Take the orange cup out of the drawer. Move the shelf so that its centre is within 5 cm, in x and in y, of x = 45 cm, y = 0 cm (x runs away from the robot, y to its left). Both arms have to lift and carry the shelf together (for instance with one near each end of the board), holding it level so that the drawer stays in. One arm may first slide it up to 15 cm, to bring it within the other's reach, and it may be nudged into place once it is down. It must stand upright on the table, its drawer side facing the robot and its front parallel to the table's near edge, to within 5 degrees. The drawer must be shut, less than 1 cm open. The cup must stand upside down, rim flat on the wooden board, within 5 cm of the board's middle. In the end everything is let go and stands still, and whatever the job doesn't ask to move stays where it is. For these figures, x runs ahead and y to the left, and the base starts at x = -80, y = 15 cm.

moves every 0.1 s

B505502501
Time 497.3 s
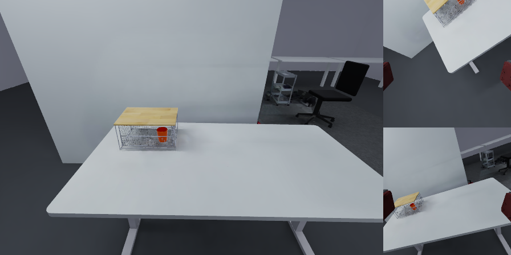C528 R620514262501507600594533496086e671560188 L392527312501564577580546461086e340530273 E500529

B509504500
B514505500
B517507500
B517507500
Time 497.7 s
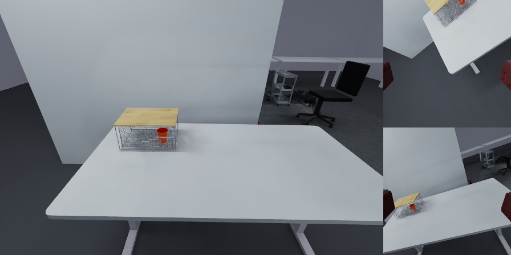C528 R621514262501507600594533496086e671560187 L392527312501564577580546461086e340530272 E500529

B517508500
B517508500
B517508500
B518507500
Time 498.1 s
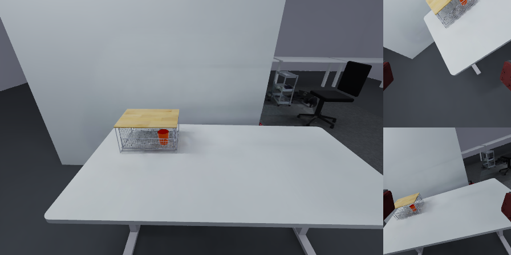C528 R621514262501507600594533496086e671560188 L392527312501564577580546461086e340530272 E500529

B518507500
B517507500
B517508500
B517508500
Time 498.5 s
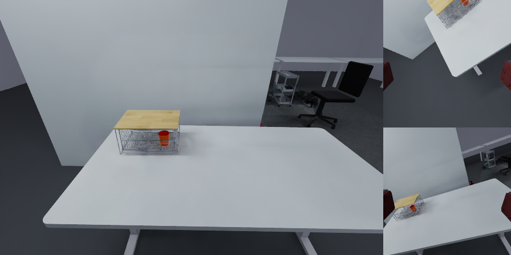C528 R621514262501507600594533496086e671560188 L392527312501564577580546461086e340530272 E500529

B517508500
B518507500
B517507500
B517507500
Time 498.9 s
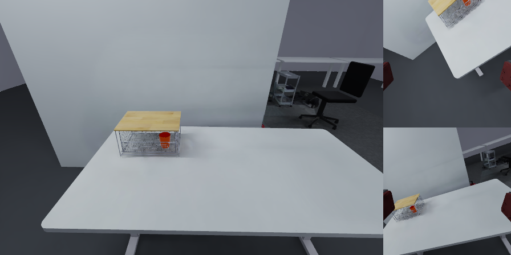C528 R621514262501507600594533496086e671560188 L392527312501564577580546461086e340530272 E500529

B517508500
B517508500
B518508500
B518507500
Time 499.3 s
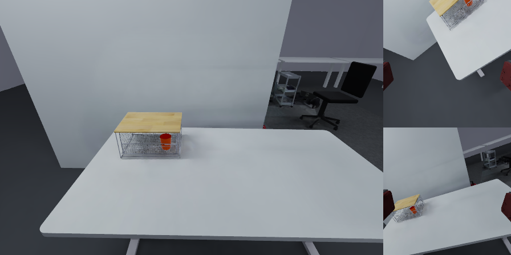C528 R621514262501507600594533496086e671560188 L392527312501564577580546461086e340530272 E500529

B518507500
B517507500
B517508500
B517508500
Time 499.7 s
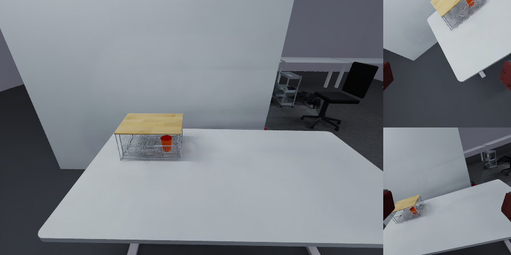C528 R621514262501507600594533496086e671560188 L392527312501564577580546461086e340530272 E500529

B517508500
B517508500
B517507500
B517507500
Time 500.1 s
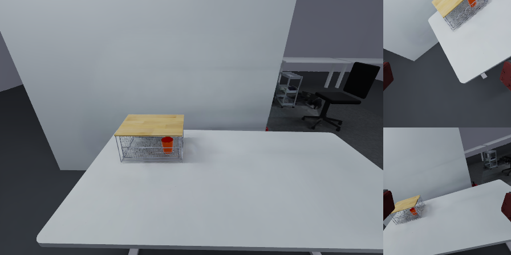C528 R621514262501507600594533496086e671560188 L392527312501564577580546461086e340530272 E500529

B517507500
B518508500
B518508500
B518508500
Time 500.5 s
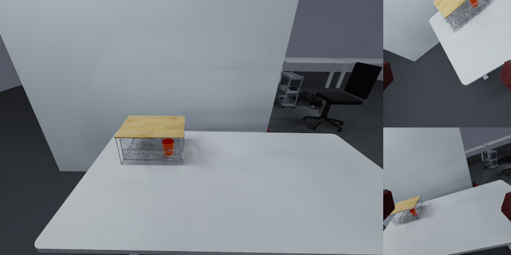C528 R621514262501507600594533496086e671560187 L392527312501564577580546461086e340530272 E500529

B517507500
B517507500
B517507500
B517508500
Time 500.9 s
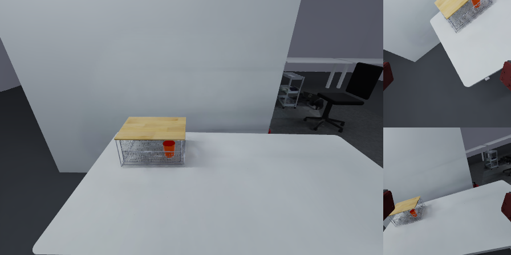C528 R621514262501507600594533496086e671560188 L392527312501564577580546461086e340530272 E500529

B517508500
B517508500
B517508500
B518507500
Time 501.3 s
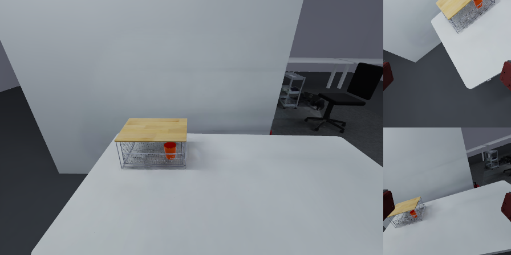C528 R621514262501507600594533496086e671560188 L392527312501564577580546461086e340530272 E500529

B518507500
B518507500
B517508500
B517508500
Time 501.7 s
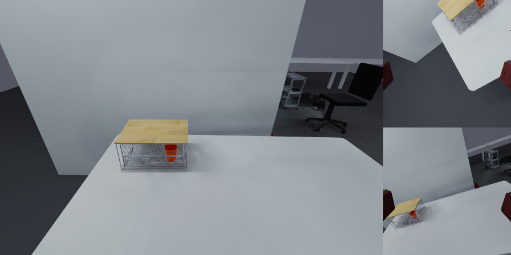C528 R621514262501507600594533496086e671560188 L392527312501564577580546461086e340530272 E500529

B517508500
B517507500
B517507500
B517507500
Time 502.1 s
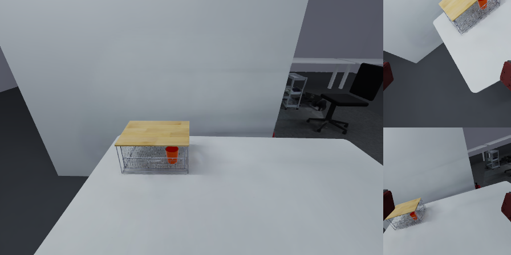C528 R621514262501507600594533496086e671560188 L392527312501564577580546461086e340530272 E500529

B517508500
B518508500
B518508500
B518507500
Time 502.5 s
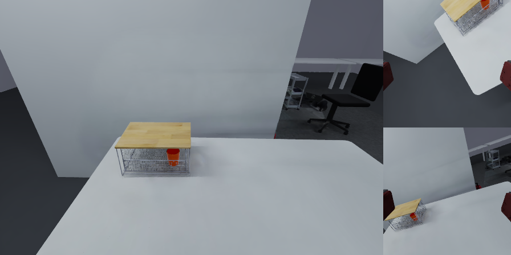C528 R621514262501507600594533496086e671560187 L392527312501564577580546461086e340530272 E500529

B517507499
B517507499
B517508500
B517508500
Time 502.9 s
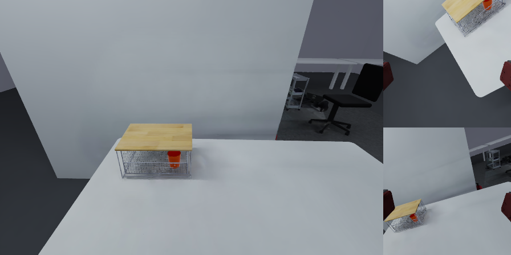C528 R621514262501507600594533496086e671560188 L392527312501564577580546461086e340530272 E500529

B517508500
B517507500
B517507500
B517507500
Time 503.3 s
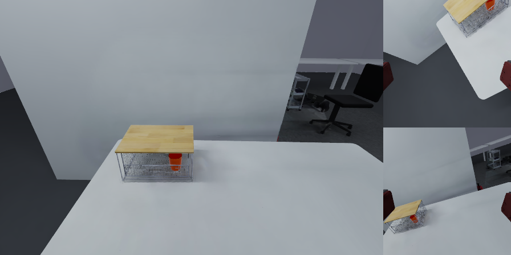C528 R621514262501507600594533496086e671560188 L392527312501564577580546461086e340530272 E500529

B518508500
B518508500
B518508500
B517508500
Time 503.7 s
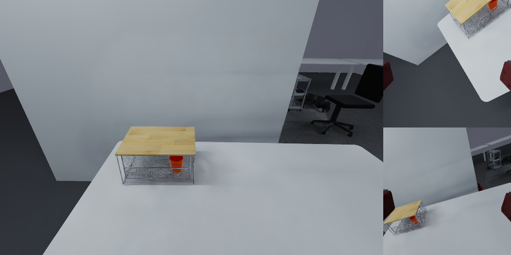C528 R621514262501507600594533496086e671560188 L392527312501564577580546461086e340530272 E500529

B517507500
B517507500
B517507500
B517508500
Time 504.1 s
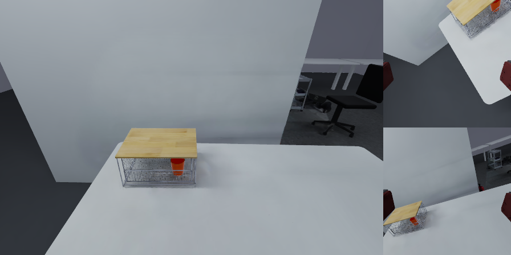C528 R621514262501507600594533496086e671560188 L392527312501564577580546461086e340530272 E500529

B517508500
B517508500
B518507500
B518507500
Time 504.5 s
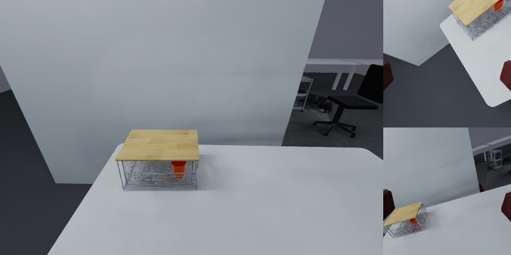C528 R621514262501507600594533496086e671560188 L392527312501564577580546461086e340530272 E500529

B518507500
B517508500
B517508500
B517508500
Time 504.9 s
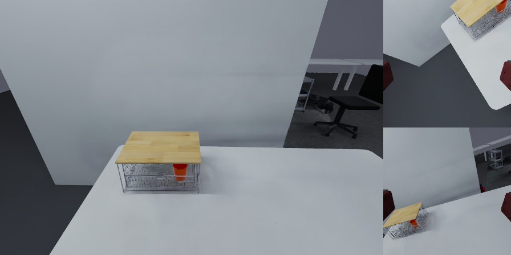C528 R621514262501507600594533496086e671560188 L392527312501564577580546461086e340530272 E500529

B517507500
B517507500
B517507500
B517508500
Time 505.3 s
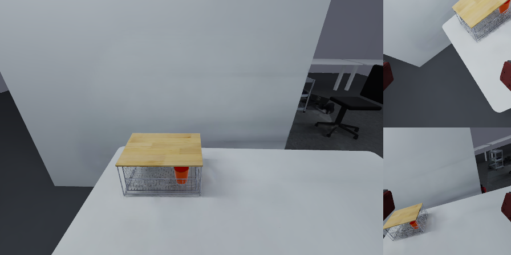C528 R621514262501507600594533496086e671560188 L392527312501564577580546461086e340530272 E500529

B517508500
B518508500
B518507500
B518507500
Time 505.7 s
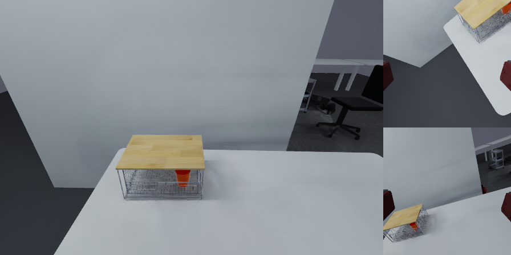C528 R621514262501507600594533496086e671560187 L392527312501564577580546461086e340530272 E500529

B517507500
B517508500
B517508500
B517508500
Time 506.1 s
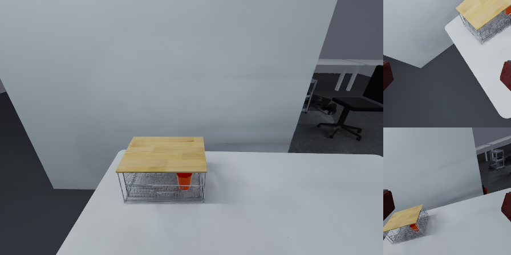C528 R621514262501507600594533496086e671560188 L392527312501564577580546461086e340530272 E500529

B517508500
B517507500
B517507500
B518507500
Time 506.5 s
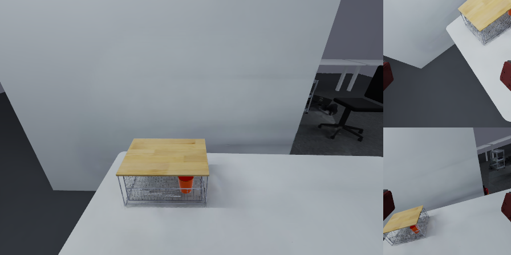C528 R621514262501507600594533496086e671560188 L392527312501564577580546461086e340530272 E500529

B518508500
B518508500
B517508500
B517507500
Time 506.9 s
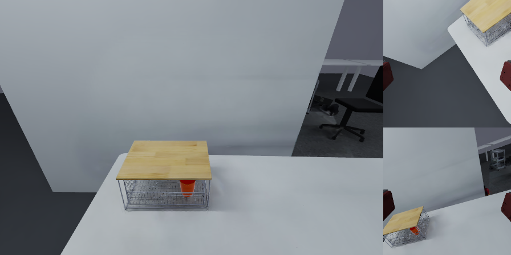C528 R621514262501507600594533496086e671560188 L392527312501564577580546461086e340530272 E500529

B517507500
B517507500
B517508500
B517508500
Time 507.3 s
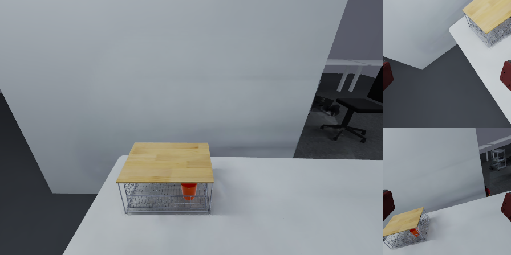C528 R620514262501507600594533496086e671560188 L392527312501564577580546461086e340530272 E500529

B517508500
B518507500
B518507500
B518507500
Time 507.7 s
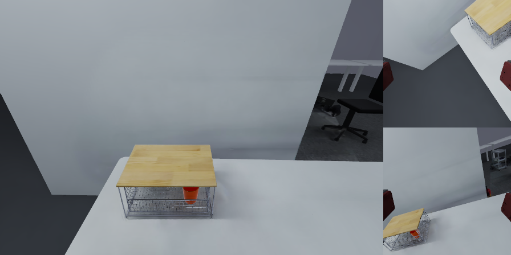C528 R620514262501507600594533496086e671560187 L392527312501564577580546461086e340530272 E500529

B517508500
B517508500
B512506500
B508504500
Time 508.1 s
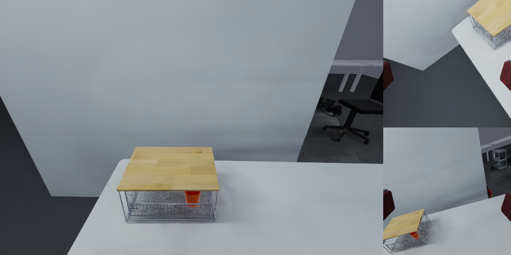C528 R621514262501507600594533496086e671560187 L392527312501564577580546461086e340530272 E500529

hold
hold
hold
E432607
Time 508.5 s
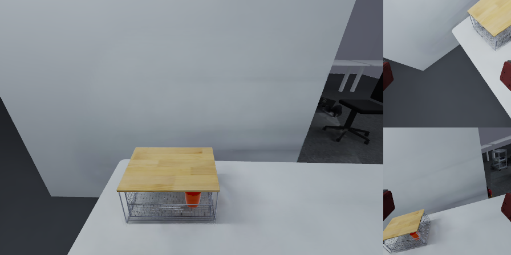C533 R618513271494507600594533504086e674559200 L387526304495564577582546467086e338529260 E498531

E432607
E477560
E498514
hold
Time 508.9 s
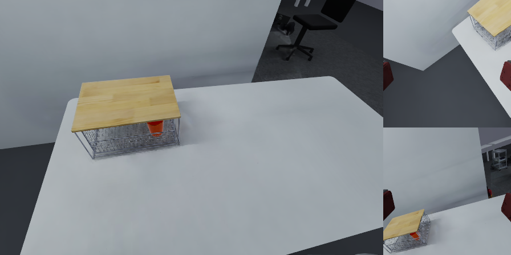C549 R612509287479507597593533518086e678555226 L378522284484564575587546480086e336525233 E486550

hold
R498504514498500499500 L506510510500502502500
R496508529497500498500 L513519519501503505500
R493514545494499496500 L520530529501505508500
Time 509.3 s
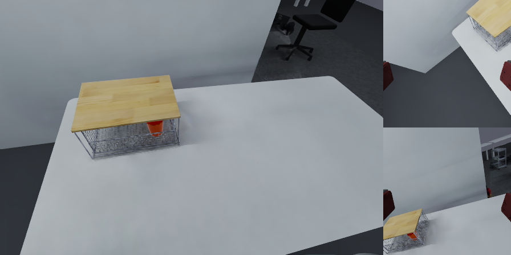C549 R611511296478511597593531517086e678553229 L382527290483562577583551478086e337528236 E486550

R491517556493499495500e503485520 L525538537501506509500
R490519559492499496500e502480518 L526541540500506509500
R490520560491499496500 L526541539500507510500
R485522558492499495500 L527543537501507511500
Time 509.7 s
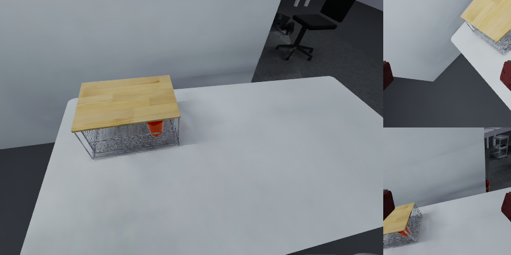C549 R605518321477523595595527516086e678543234 L393544306481558579572563471086e341534247 E486550

R480525555491498494500 L527545535501507511500
R472529548491497494500 L528548532500508511500
R466533542490496493500 L528549529501508512500
R459535532490495492500 L528551525501508512500
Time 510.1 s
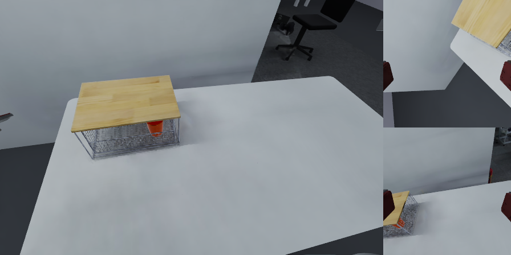C549 R592531341475538589596521518086e669516237 L405565320481553583556575465086e348543258 E486550

R453536524490494493500 L528553522500509512500
R451537515490493493500 L528553519501509513500
R449538510491494493500 L528554516502509514500
R447537507491493493500 L527556511501509514500
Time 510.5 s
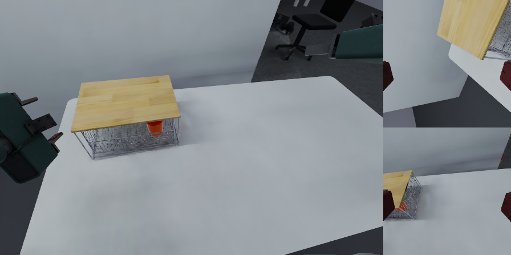C549 R570547347471553580596515524086e650491251 L417588328482547586535585461086e357554267 E486550

R447536506491492493500 L527557508501509514500
R449536506491493494500 L526556505501510513500
R450535505492494494500 L525555502501510513500
R463527503494495496500 L518542500501507510500
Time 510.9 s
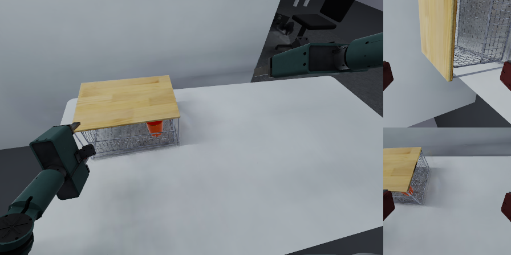C549 R549561349469565570594511532086e630479268 L428611330486542590512591459086e366566273 E486550

R476517502496496497500 L513527498501504506500
R489508502 L506513499500502503500
R497503500 L502503500
R500500500
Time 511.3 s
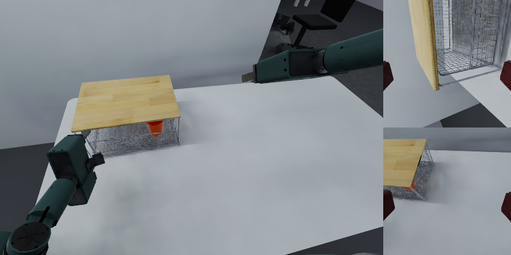C549 R545564350468567567593510534086e624478272 L431616329487541590507591459086e369569274 E486550

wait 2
L498510505496499499500
L496520510492498499500
L494532516486497498500
L492542522482496496500
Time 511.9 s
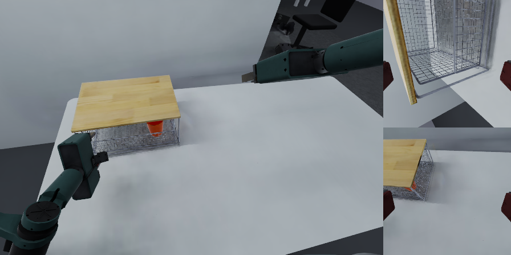C549 R545564350468567567593510534086e623478273 L429627335485556581511583445086e369568274 E486550

R492504497499503500500 L492542523484496496500
R484508494497505499500 L493540522487497497500
R473514488496507498500 L494533519493498498500
R465518485495510498500 L495525516
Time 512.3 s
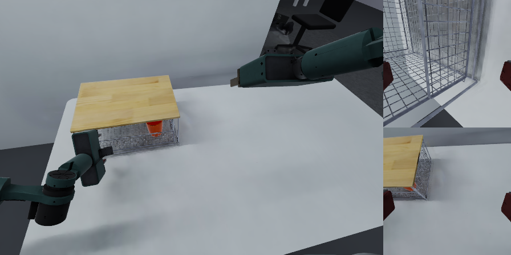C549 R536568347476570567597510524086e609475275 L425642345484568572517573434086e370570274 E486550

R461521483494510497500 L497522514
R460521482494511497500 L497519511
R459521482495511498500 L498516507
R459522482494511498500 L499514505
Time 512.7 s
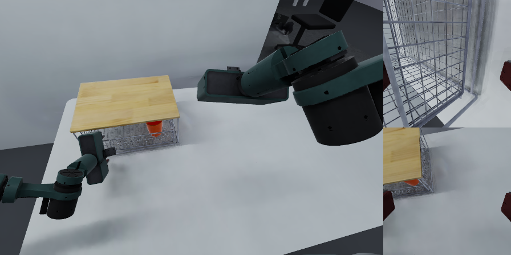C549 R519576340490576564599508506086e583476279 L424650349484568572516573434086e371573274 E486550

R460522482494511497500 L500507503
R460522482494511497500
R459521481494511498500 L502500490
R460522481494511498500 L505500480
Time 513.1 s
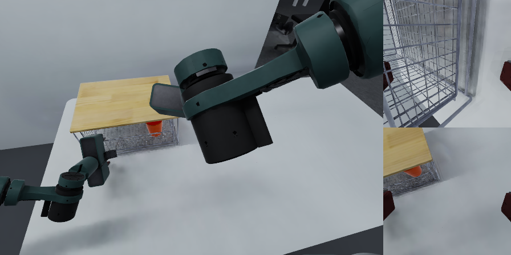C549 R502585333503582558599505487086e560486283 L425651346484568572516573434086e372575274 E486550

R462524482494510498500 L507501472
R464526483495509498500 L508501466
R468529487496508498500 L508501464
R472532489496506499500 L508501464
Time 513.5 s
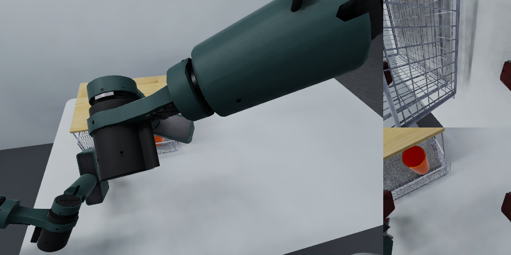C549 R486596327512585550597501474086e542500284 L429650332484568572516574434086e371578273 E486550

R478534492497504499500 L509501463
R483535495498503499500 L509501463
R486534497 L509501463
R489534498 L508501463
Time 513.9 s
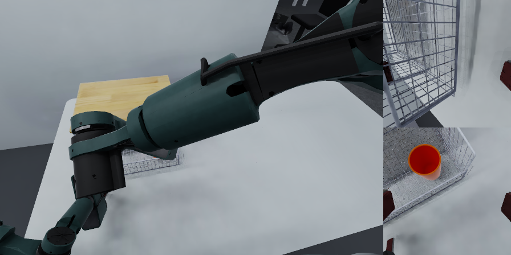C549 R480611325515586548596499470086e532513285 L432650316484568572516574434087e373584271 E486550

R491534499 L508500466
R491533500 L508500468
R493524500 L506500475
R496516499 L504500483
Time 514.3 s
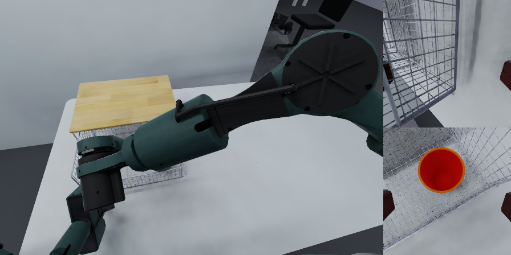C549 R476623325515587548596499471086e528522286 L435650304484568572516574434087e376589271 E486550

R498508500 L502500492
R499502500 L501501498
hold
hold
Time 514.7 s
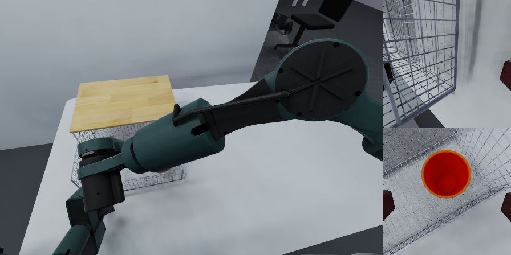C549 R476624325515587548596499470086e527524286 L435650303484568572516574434087e377590270 E486550

hold
R501511506
R502521513
R503525515
R504527515
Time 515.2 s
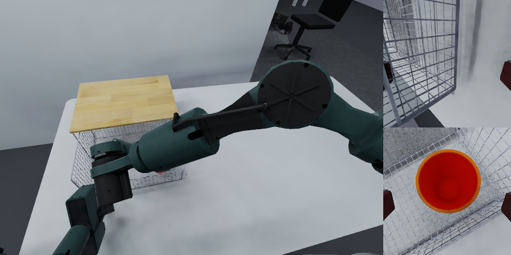C549 R477633330515586548596499471086e526529289 L435650303484568572516574434087e377590270 E486550

R504525513
R504522511
R503518510
R503516509
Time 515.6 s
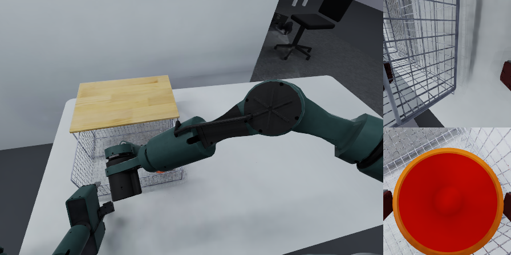C549 R478642335515587548596499470086e526536292 L435650303484568572516574434087e377590270 E486550

R502509504500500500472
R500502500500500500472
R500500500500500500486
R500500500500500500490
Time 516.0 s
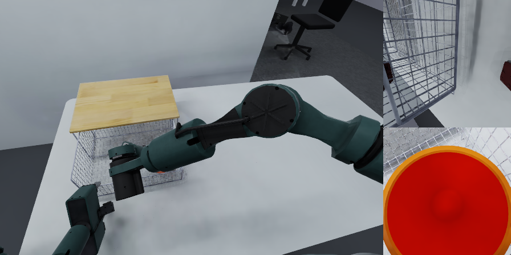C549 R479643336515587548596499470069e526538293 L435650303484568572516574434087e377589271 E486550

R500500501500500500490
R500500500500500500491
L499490503500501500500
L498480506500502500500
R500489500 L497481514502506500481
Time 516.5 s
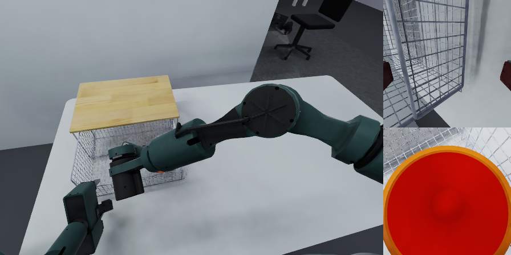C549 R479642336515586548596500470069e527536293 L435646304487568572514573433080e375586271 E486550

R500477500 L495485520504510501481
R499462501 L495489516504508501486
R500451500 L497493511503505500491
R500449500 L499497506
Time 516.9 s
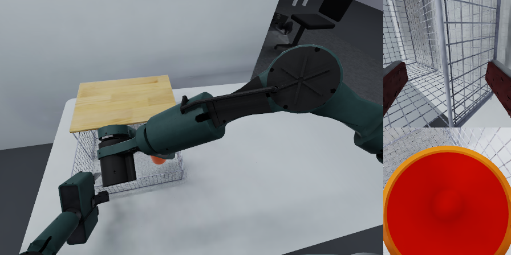C549 R478625336515586548596500470068e529526291 L434642310494565576507576436062e368580270 E486550

R500452501 L498499502
R500466501
R500478500
R500490500
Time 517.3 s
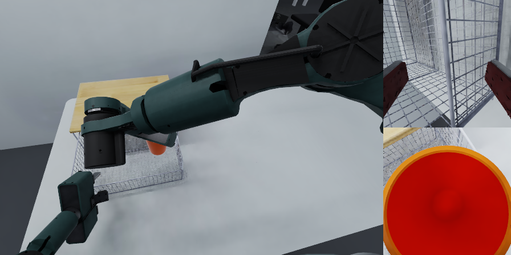C549 R478612337515586548595500470068e532517290 L434642310494565576507576436061e367580270 E486550

R499498500
hold
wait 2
R499497502500499505490 L497499512502500501500
R498495504500498510490 L494499525504500501500
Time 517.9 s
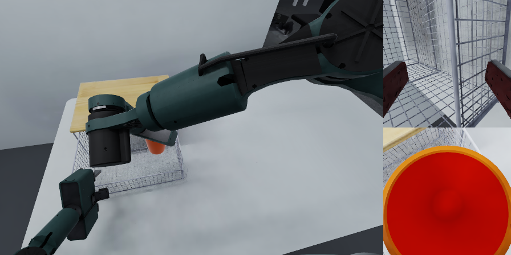C549 R478611337510587548596505471068e535514290 L433642314494563577506578437061e367579270 E486550

R498491508500496516490 L491499536507500500500
R497488509500495521490 L489498544509500501500
R497485510501495523490 L489498547509500501500
R498485510501495523490 L489498547509500501500
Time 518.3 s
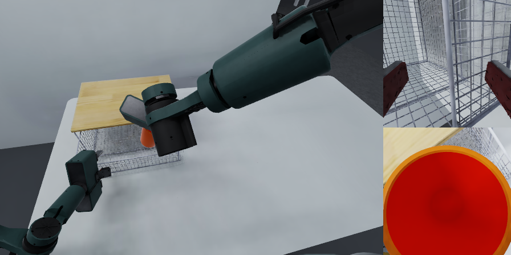C549 R476606340478585548591536478068e545500288 L429641333494553585505585448061e365577270 E486550

R498486510500494523490 L488498546509500501500
R498494506500495518490 L488498546509500501500
R502491507501497511490 L494499525505500500500
R499485508502495515490 L497500515
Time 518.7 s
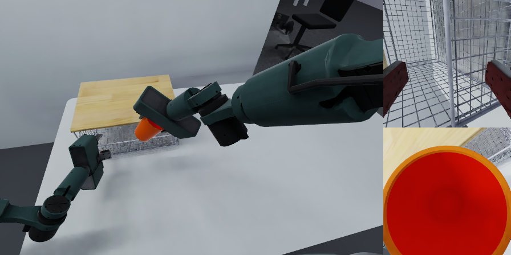C549 R475602343453576544579559483068e538497267 L424641348493544590504590456061e365576270 E486550

R496485509501495522490e476522477 L496500519501500500500
R496485510501495524490 L495499517
R496486509500495524490 L497500513
R497487509499495524490 L499500507
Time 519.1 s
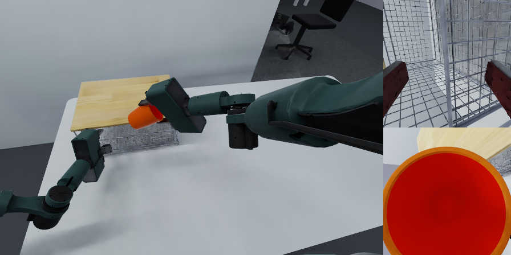C549 R473595347425553540554583490068e532505268 L423641354493543590504590457061e366575271 E486550

R497488508499495524490
R498487510499495524490 L503495487
R498488509499495523490e519515554 L506490473
R498488509499496522490e520518551 L510479462502501500500
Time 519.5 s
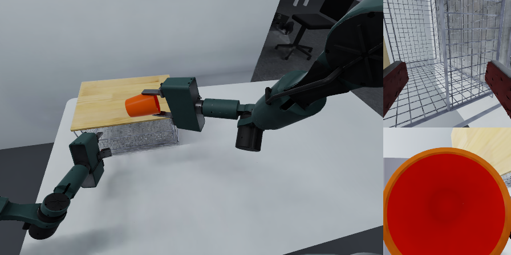C549 R472589351409524533523597493068e538511288 L426637347493543590504590458061e365575270 E486550

R499488509499496522490 L512468456505503500500
R500493506500497515490 L511453471510508499509
R500497503499498509490 L508442488514511499509
R500498502500499504490 L514440495515511499510
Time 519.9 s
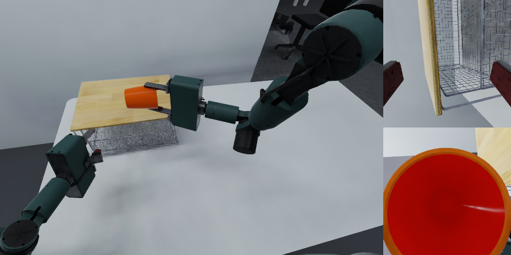C549 R472586353405505529503600493068e542518300 L431616336506527596501596473072e359572267 E486550

L523441496515511498507
L534451495513510499506
L546459494511509500505
L550464493509508499505
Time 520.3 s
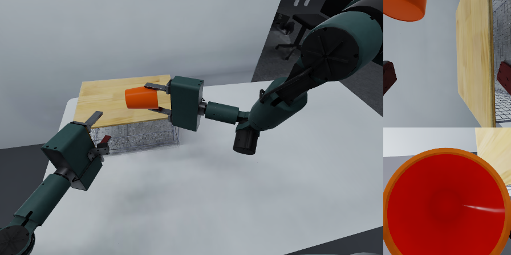C549 R472587353405505529503600493068e542518300 L447596334520509598500600491082e362568270 E486550

L551467493508507499500
L538477495506505499500
L525486496504504499500
L511493498
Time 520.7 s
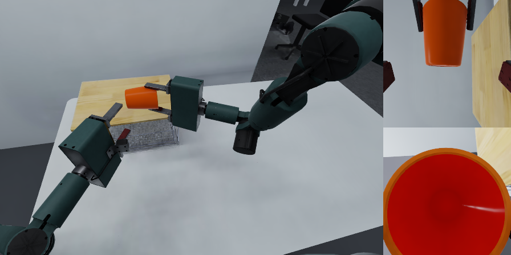C549 R472587353405505529503600493068e542518300 L461587332527501596501600499084e372566276 E486550

L503498499
hold
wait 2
L500500512
L502499523500500501500
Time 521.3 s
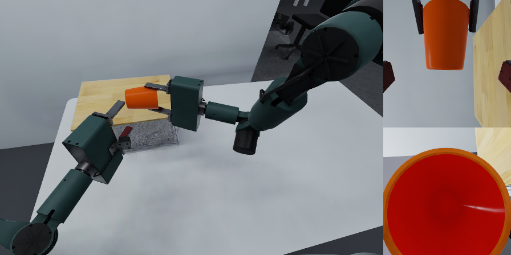C549 R472587353404505529503600493068e542518300 L461587335527501596500600499084e372565277 E486550

L503498527
L504499528
L505499526
L506499523
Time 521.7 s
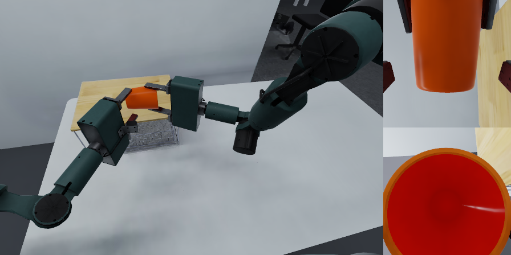C549 R472587353404505529503600493068e542518300 L463586347527501596500600499084e374562278 E486550

L505500519
L505500516
L503500508500500500464
L501500501500500500464
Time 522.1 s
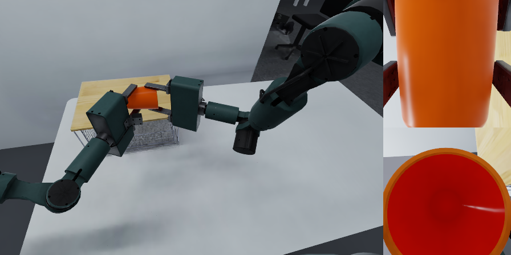C549 R472587353404505529503600493068e542518300 L464586352527501596499600499064e376561279 E486550

L500500500500500500479
L500500500500500500490
L500500500500500500490
L500500500500500500490
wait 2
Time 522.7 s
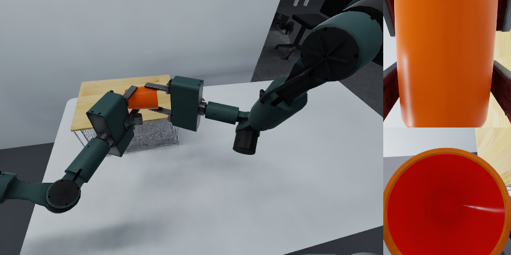C549 R472587353404505529503600493068e542518300 L464586352527501596499600499059e376561279 E486550

R500500500500500500519
R500500500500500500519
R500500500500500500508
hold
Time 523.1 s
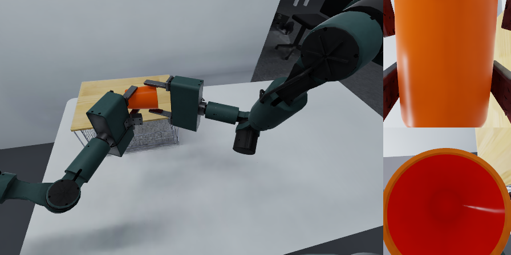C549 R472587353404505529503600493087e542518300 L464586352527501596499600499059e375560278 E486550

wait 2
R513499496 L486498497
R527499492 L473496495500500501490
R535504492500506500495 L473498504498501511490
R539509492501512500495 L478500514497501521490
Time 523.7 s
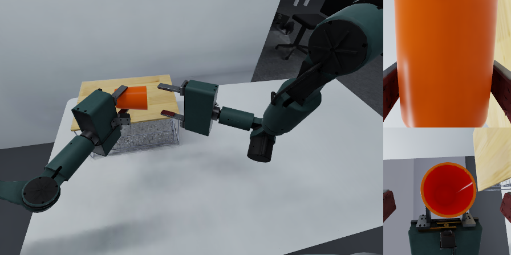C549 R484587350406504535502600494084e544518302 L456586352528506596487599497059e369554275 E486550

R523519499501521500487e504504508 L485499520497502525490
R505526507502528500488e500513511 L491500523496502527490
R500533507501529500483 L492500524496502528490
R501538506501529500486 L494500524496503528490
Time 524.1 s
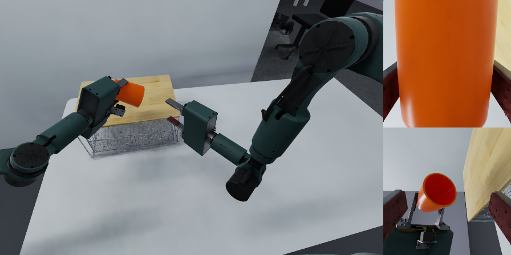C549 R486599351427502568502600499063e547527309 L451587362525523594448585493059e372536275 E486550

R503546506500526501482e541588557 L493500524497503528490
R505553505499524502486e517597527 L493500524497503528490
R504544501499517501490 L493501524496502528490
R501529498499509500493 L494501523496502528490
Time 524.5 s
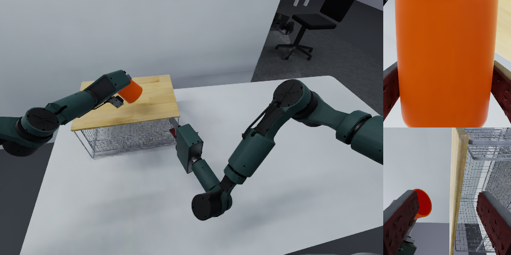C549 R488617354451500587500600500044e555558322 L448589373515538591416554492059e388518275 E486550

R500513499500504500500e507526502 L494500523496502528490
R500503499e514518506 L494501523496503529490
L495502522497503527490
L495504521497502524490
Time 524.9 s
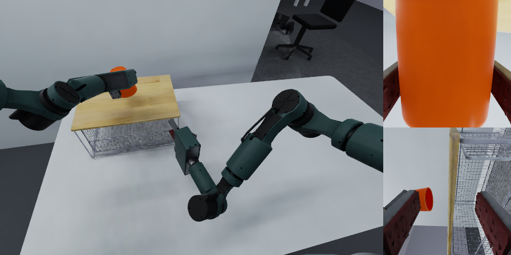C549 R487618353453500588500600500043e558565323 L445591383501547588401514494058e411510273 E486550

Re513512505 L496517519497501517490
Re517516506 L497528517499501510490
R501502501 L498529510499501504490
L499525505
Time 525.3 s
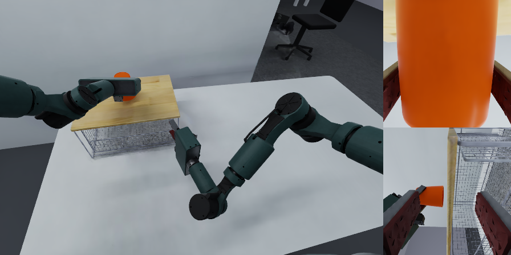C549 R488618353454500589500600500043e561568324 L443601389496548587400501495058e421516276 E486550

Re513512504 L499512503
Re513513504 L500504501
hold
hold
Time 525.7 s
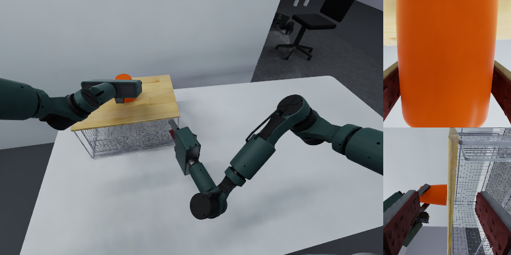C549 R487618354453500588500600500043e563570324 L443602389496548587400501495058e421519277 E486550

hold
hold
hold
hold
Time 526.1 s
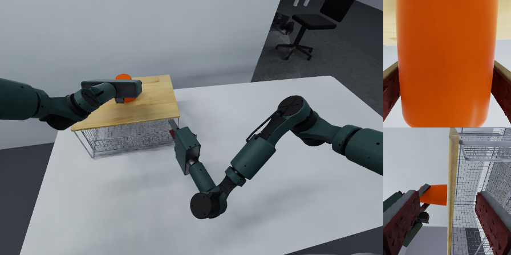C549 R487618354453500588500600500043e563571324 L443602389496548587400501495058e421519277 E486550

hold
L500502500
L500503500
L500503500
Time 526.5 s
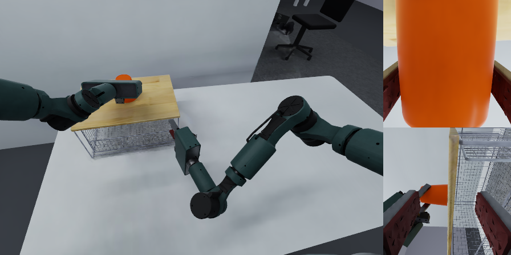C549 R487618354453500588500600500043e563571324 L443603389496548587400501495058e421519278 E486550

L500503500
L500503500
L500500500
L500500500
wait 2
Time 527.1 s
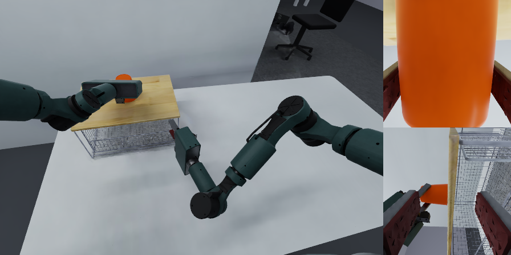C549 R487618354453500588500600500043e564571324 L443603390496548588400501495058e421520278 E486550

L500501500500500500525
L500501500500500500525
L500500500500500500513
hold
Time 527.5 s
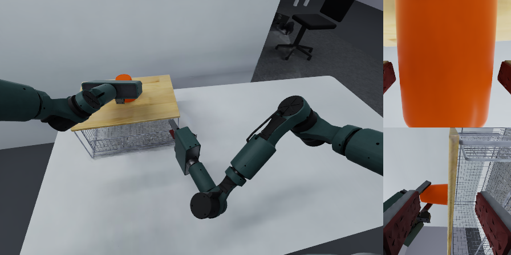C549 R487618354453500588500600500043e564571324 L443603390496548588400501495082e420519278 E486550

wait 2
L501494488
L502487476
L500480466501500498500
L498478459501499495500
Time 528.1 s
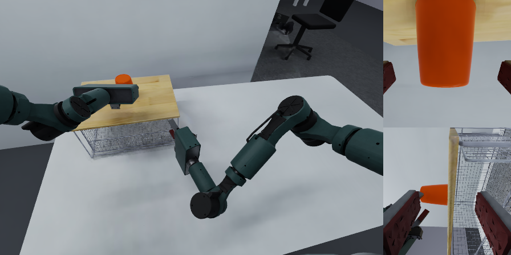C549 R487618354453500588500600500043e564571324 L443599377496549587400503495082e414512274 E486550

L490486465503498486496
L484495472505497477500
L478503473505496473494
L478504473505497472495
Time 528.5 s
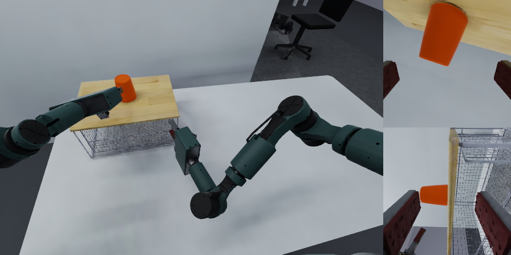C549 R487618354453500588500600500043e564571324 L437596364509541591408537492076e386515272 E486550

L478505472504497471494
L477504472505496471500
L477504472505496472495
L477505472505496472500
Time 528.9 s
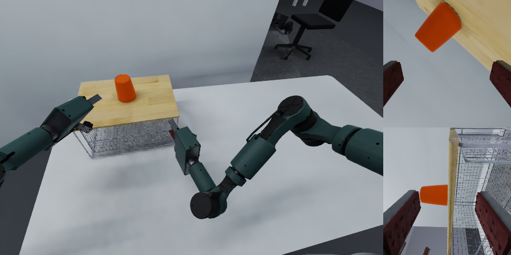C549 R487618354453500588500600500043e564571324 L428597352519528594433574492069e356537265 E486550

L476505473505496471494
L476506472504496471495
L479515474504496472491
L482524478505496472492
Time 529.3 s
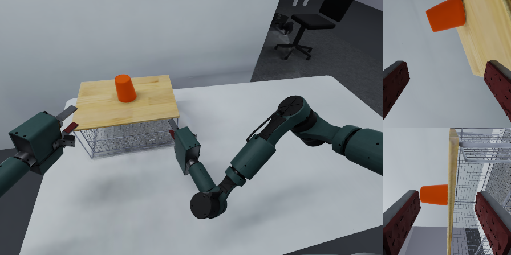C549 R487618354453500588500600500043e563571324 L419600341522510597473596496059e341559252 E486550

L491541486504497477486
L496554494503498481488
L500542496502499487491
L502527497501499493494
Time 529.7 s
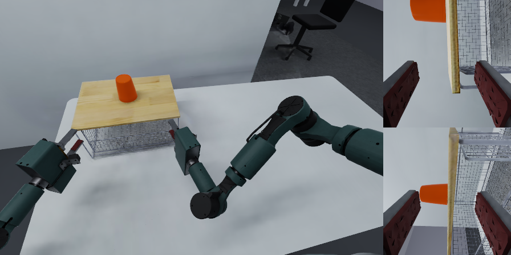C549 R487618354453500588500600500043e564571324 L416617339520501598498600499043e343576249 E486550

L501513499500499496500
L501504500
hold
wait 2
R496501510 L504500510
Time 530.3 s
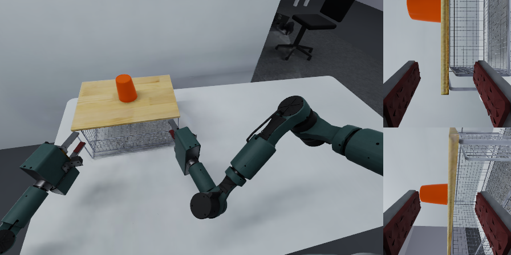C549 R487618354453500588500600500043e564571324 L417620339519501598501600499042e345578251 E486550

R491502520 L509499521
R489502524e509510502 L510498526
R488501525e510513502 L508499528
R489501524 L507499527
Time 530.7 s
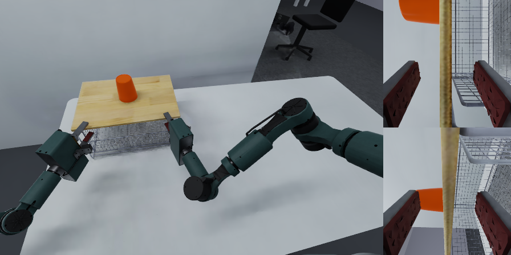C549 R482619364453500588500600500043e566573325 L420619350519501598501600499042e350577257 E486550

R488500523 L506499526
R490500520 L505500522
R492500516e501505499 L505500518
R496500508500501500460e502506499 L503499510501500500460
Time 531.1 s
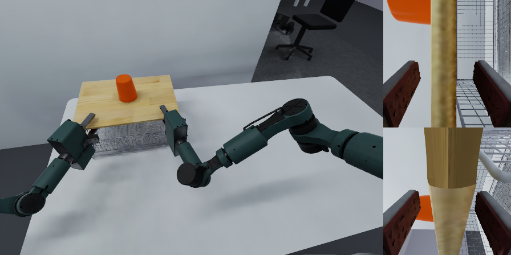C549 R478619372453500588500600500035e566574325 L422619359519501598501600499034e354576262 E486550

R500501502500501500460 L501499502501500500460
R500500500500500500474 L500500500500500500475
R500500500500500500492 L500500500500500500491
R500500501500500500492 L500500500500500500491
R500500500500500500492 L500500500500500500491
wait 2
R500492500 L500492500
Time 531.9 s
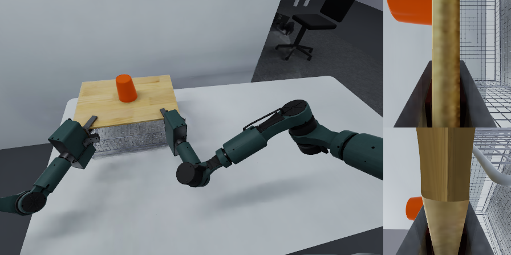C549 R478619372454500589500600500009e566574325 L422619359519501598500600499009e355576262 E486550

R500484500 L500484500
R500481500 L500481500
R500479500 L500479501
R500480501 L500480501
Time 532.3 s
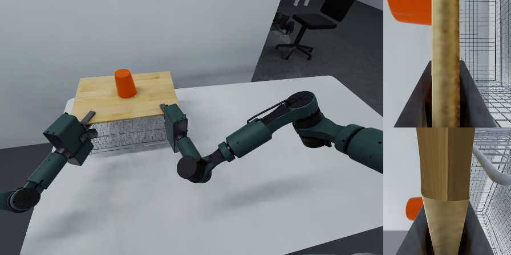C549 R478613372454502589500600498009e568569326 L423613359519502598500600498009e353573262 E486550

R500482501 L499482500
R500489500 L500489500
R500495500 L500495501
R500497500 L500497500
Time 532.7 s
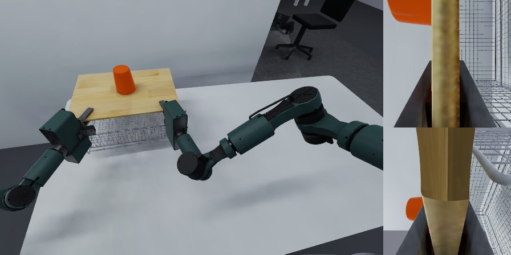C549 R478610372454502589500600498009e568567327 L423610359519502598500600498009e352571261 E486550

R499497500 L500497500
R500498500 L500497501
R500498500 L500497500
R500498500 L500498500
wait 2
B500496500
B500491500
B500487500
B500484500
B500483500
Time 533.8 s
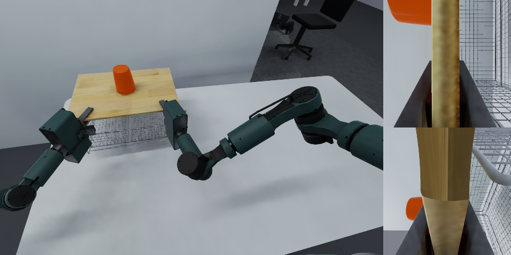C549 R478609372454501589500600499009e568567327 L423610359519502598500600498009e352571261 E486550

B500483500
B500483499
B500483499
B500483500
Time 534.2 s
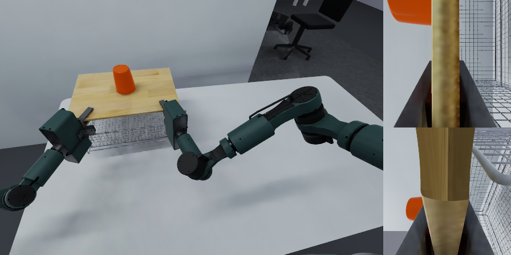C549 R478609372454501589500600499009e568567327 L423610359519502598500600498009e352571261 E486550

B500483500
B500483500
B500483500
B500483500
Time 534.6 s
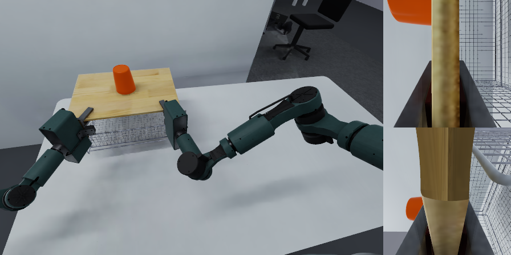C549 R478609372454501589500600499009e568567327 L423610359519502598500600498009e352571261 E486550

B500487500
B500492500
hold
hold
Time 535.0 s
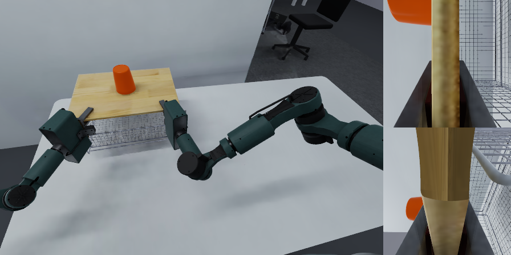C549 R478609372454501589500600499009e568567327 L423610359519502598500600498009e352571261 E486550

hold
hold
R510499502 L510499501
R521499503 L521499503
R533499505 L533499504
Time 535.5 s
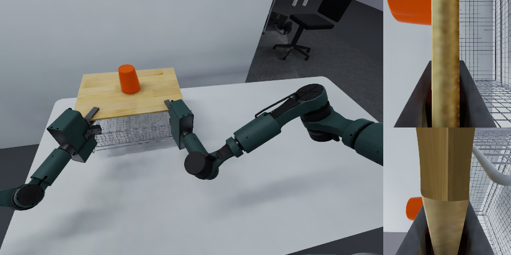C549 R484609372454501589501600499010e573565329 L429610360519502598501600498009e357572265 E486550

R542499506 L542499505
R547499507 L548500506
R551499508 L552500507
R552499508 L553499506500501500492
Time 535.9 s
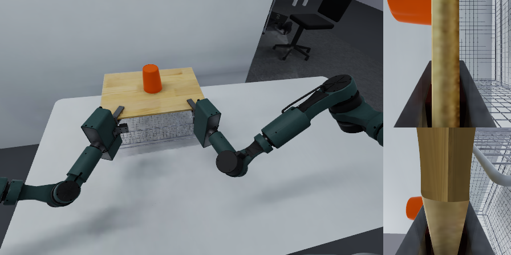C549 R505609375453501589501600499010e589561332 L449610363519502598501600498009e373574274 E486550

R552499508 L553499506
R552499508 L552499506
R552499508 L553499505
R551499508 L553499506
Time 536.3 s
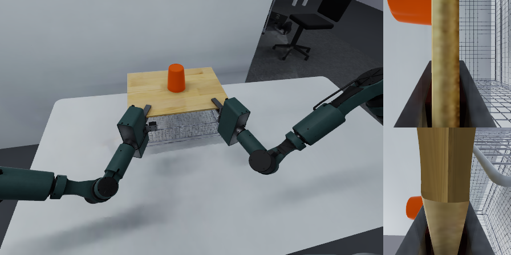C549 R527609378453501588501600499010e607555332 L471610366520502598501600498009e392576280 E486550

R552499508 L553499506
R552499508 L552499505
R552499508 L553499505
R552499508 L553499506500502500491
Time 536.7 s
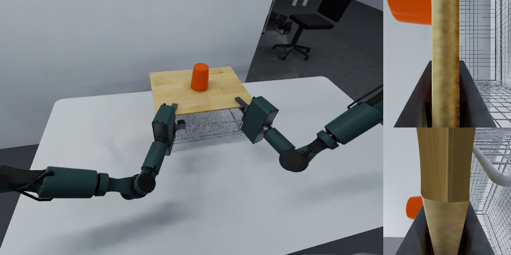C549 R549609381453501588501600499010e624550327 L493610369520502598500600498009e414578281 E486550

R553499508 L553499505
R550499507 L551499505
R549500507500502501492 L550500504
R533509505 L534510502
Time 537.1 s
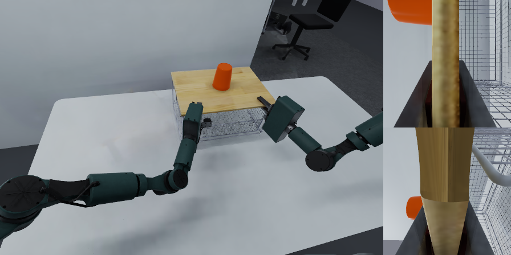C549 R569610383454501589500600499009e636546322 L513611372521501598500600499009e434581276 E486550

R518519502 L519519500
R508520501 L508520499
R502517501 L503517498
R500513501 L501513499
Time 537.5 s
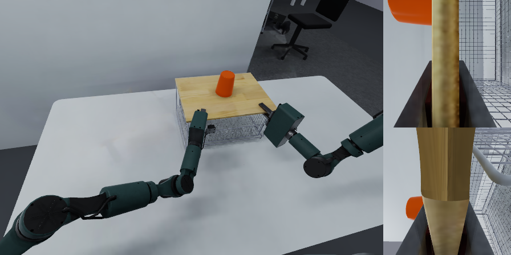C549 R572618384454501589500600499009e636552322 L516618372521501598500600499009e442586271 E486550

R500510500 L500511499
R500505500 L500506499
L501502499
hold
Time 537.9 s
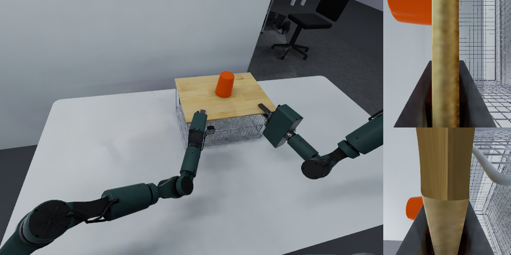C549 R571619384454500589500600500009e635553323 L516619372521500598500600500009e443587270 E486550

hold
R501500501499500500531 L500500499500500500530
R501500501499500500531 L500500500500500500530
R500500500500500501519 L500500500500500500519
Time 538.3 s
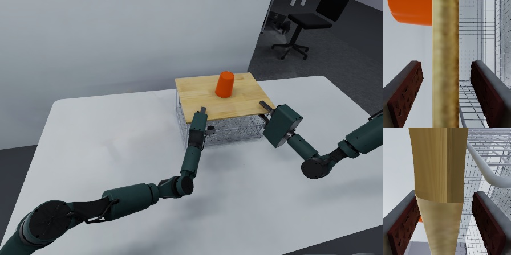C549 R572619384455500589500600500039e635553323 L516619372521500598500600500038e443587270 E486550

hold
hold
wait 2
R506499487 L497499486
R513499475 L494499472
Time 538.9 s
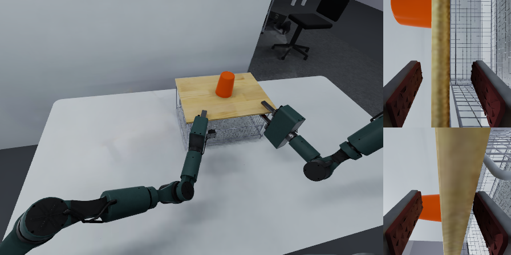C549 R573618381455499589499600501039e637553322 L516620367521501598501600499038e440587271 E486550

R518500466 L492499463
R521500459 L489498457
R517500467 L492499465
R512499478 L494499476
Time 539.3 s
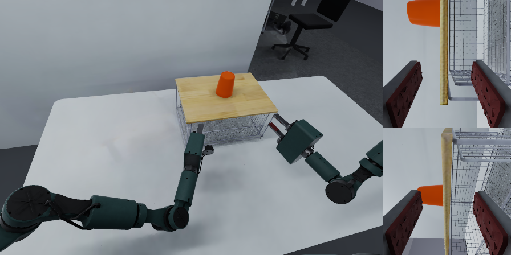C549 R581619367455500589500600500039e642554318 L513620351521501598501600499038e433586275 E486550

R506499489 L497498489
R501499498 L500499498
hold
hold
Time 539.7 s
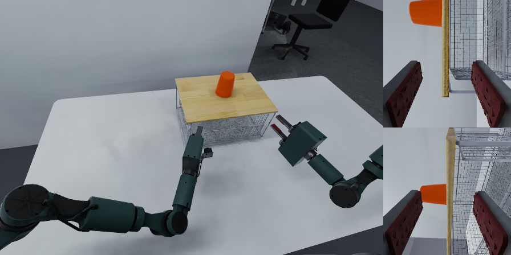C549 R582619365455499589499600501039e643555318 L513620349521501598501600499038e432586275 E486550

hold
hold
hold
hold
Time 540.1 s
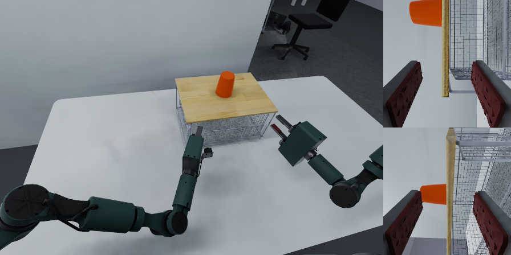C549 R582619365455499589499600501039e643555318 L513620349521501598501600499038e432586275 E486550

hold
hold
hold
hold
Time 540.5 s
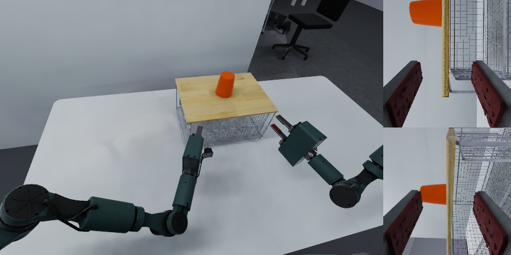C549 R582619365455499589499600501039e643555318 L513620349521501598501600499038e432586275 E486550

hold
hold
hold
hold
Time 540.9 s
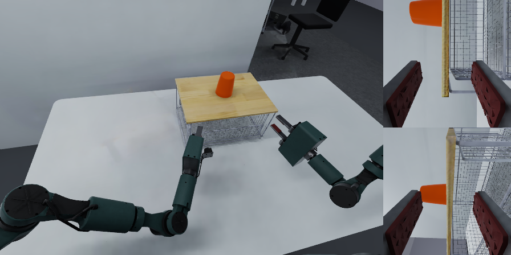C549 R582619365455499589499600501039e643555318 L513620349521501598501600499038e432586275 E486550

done
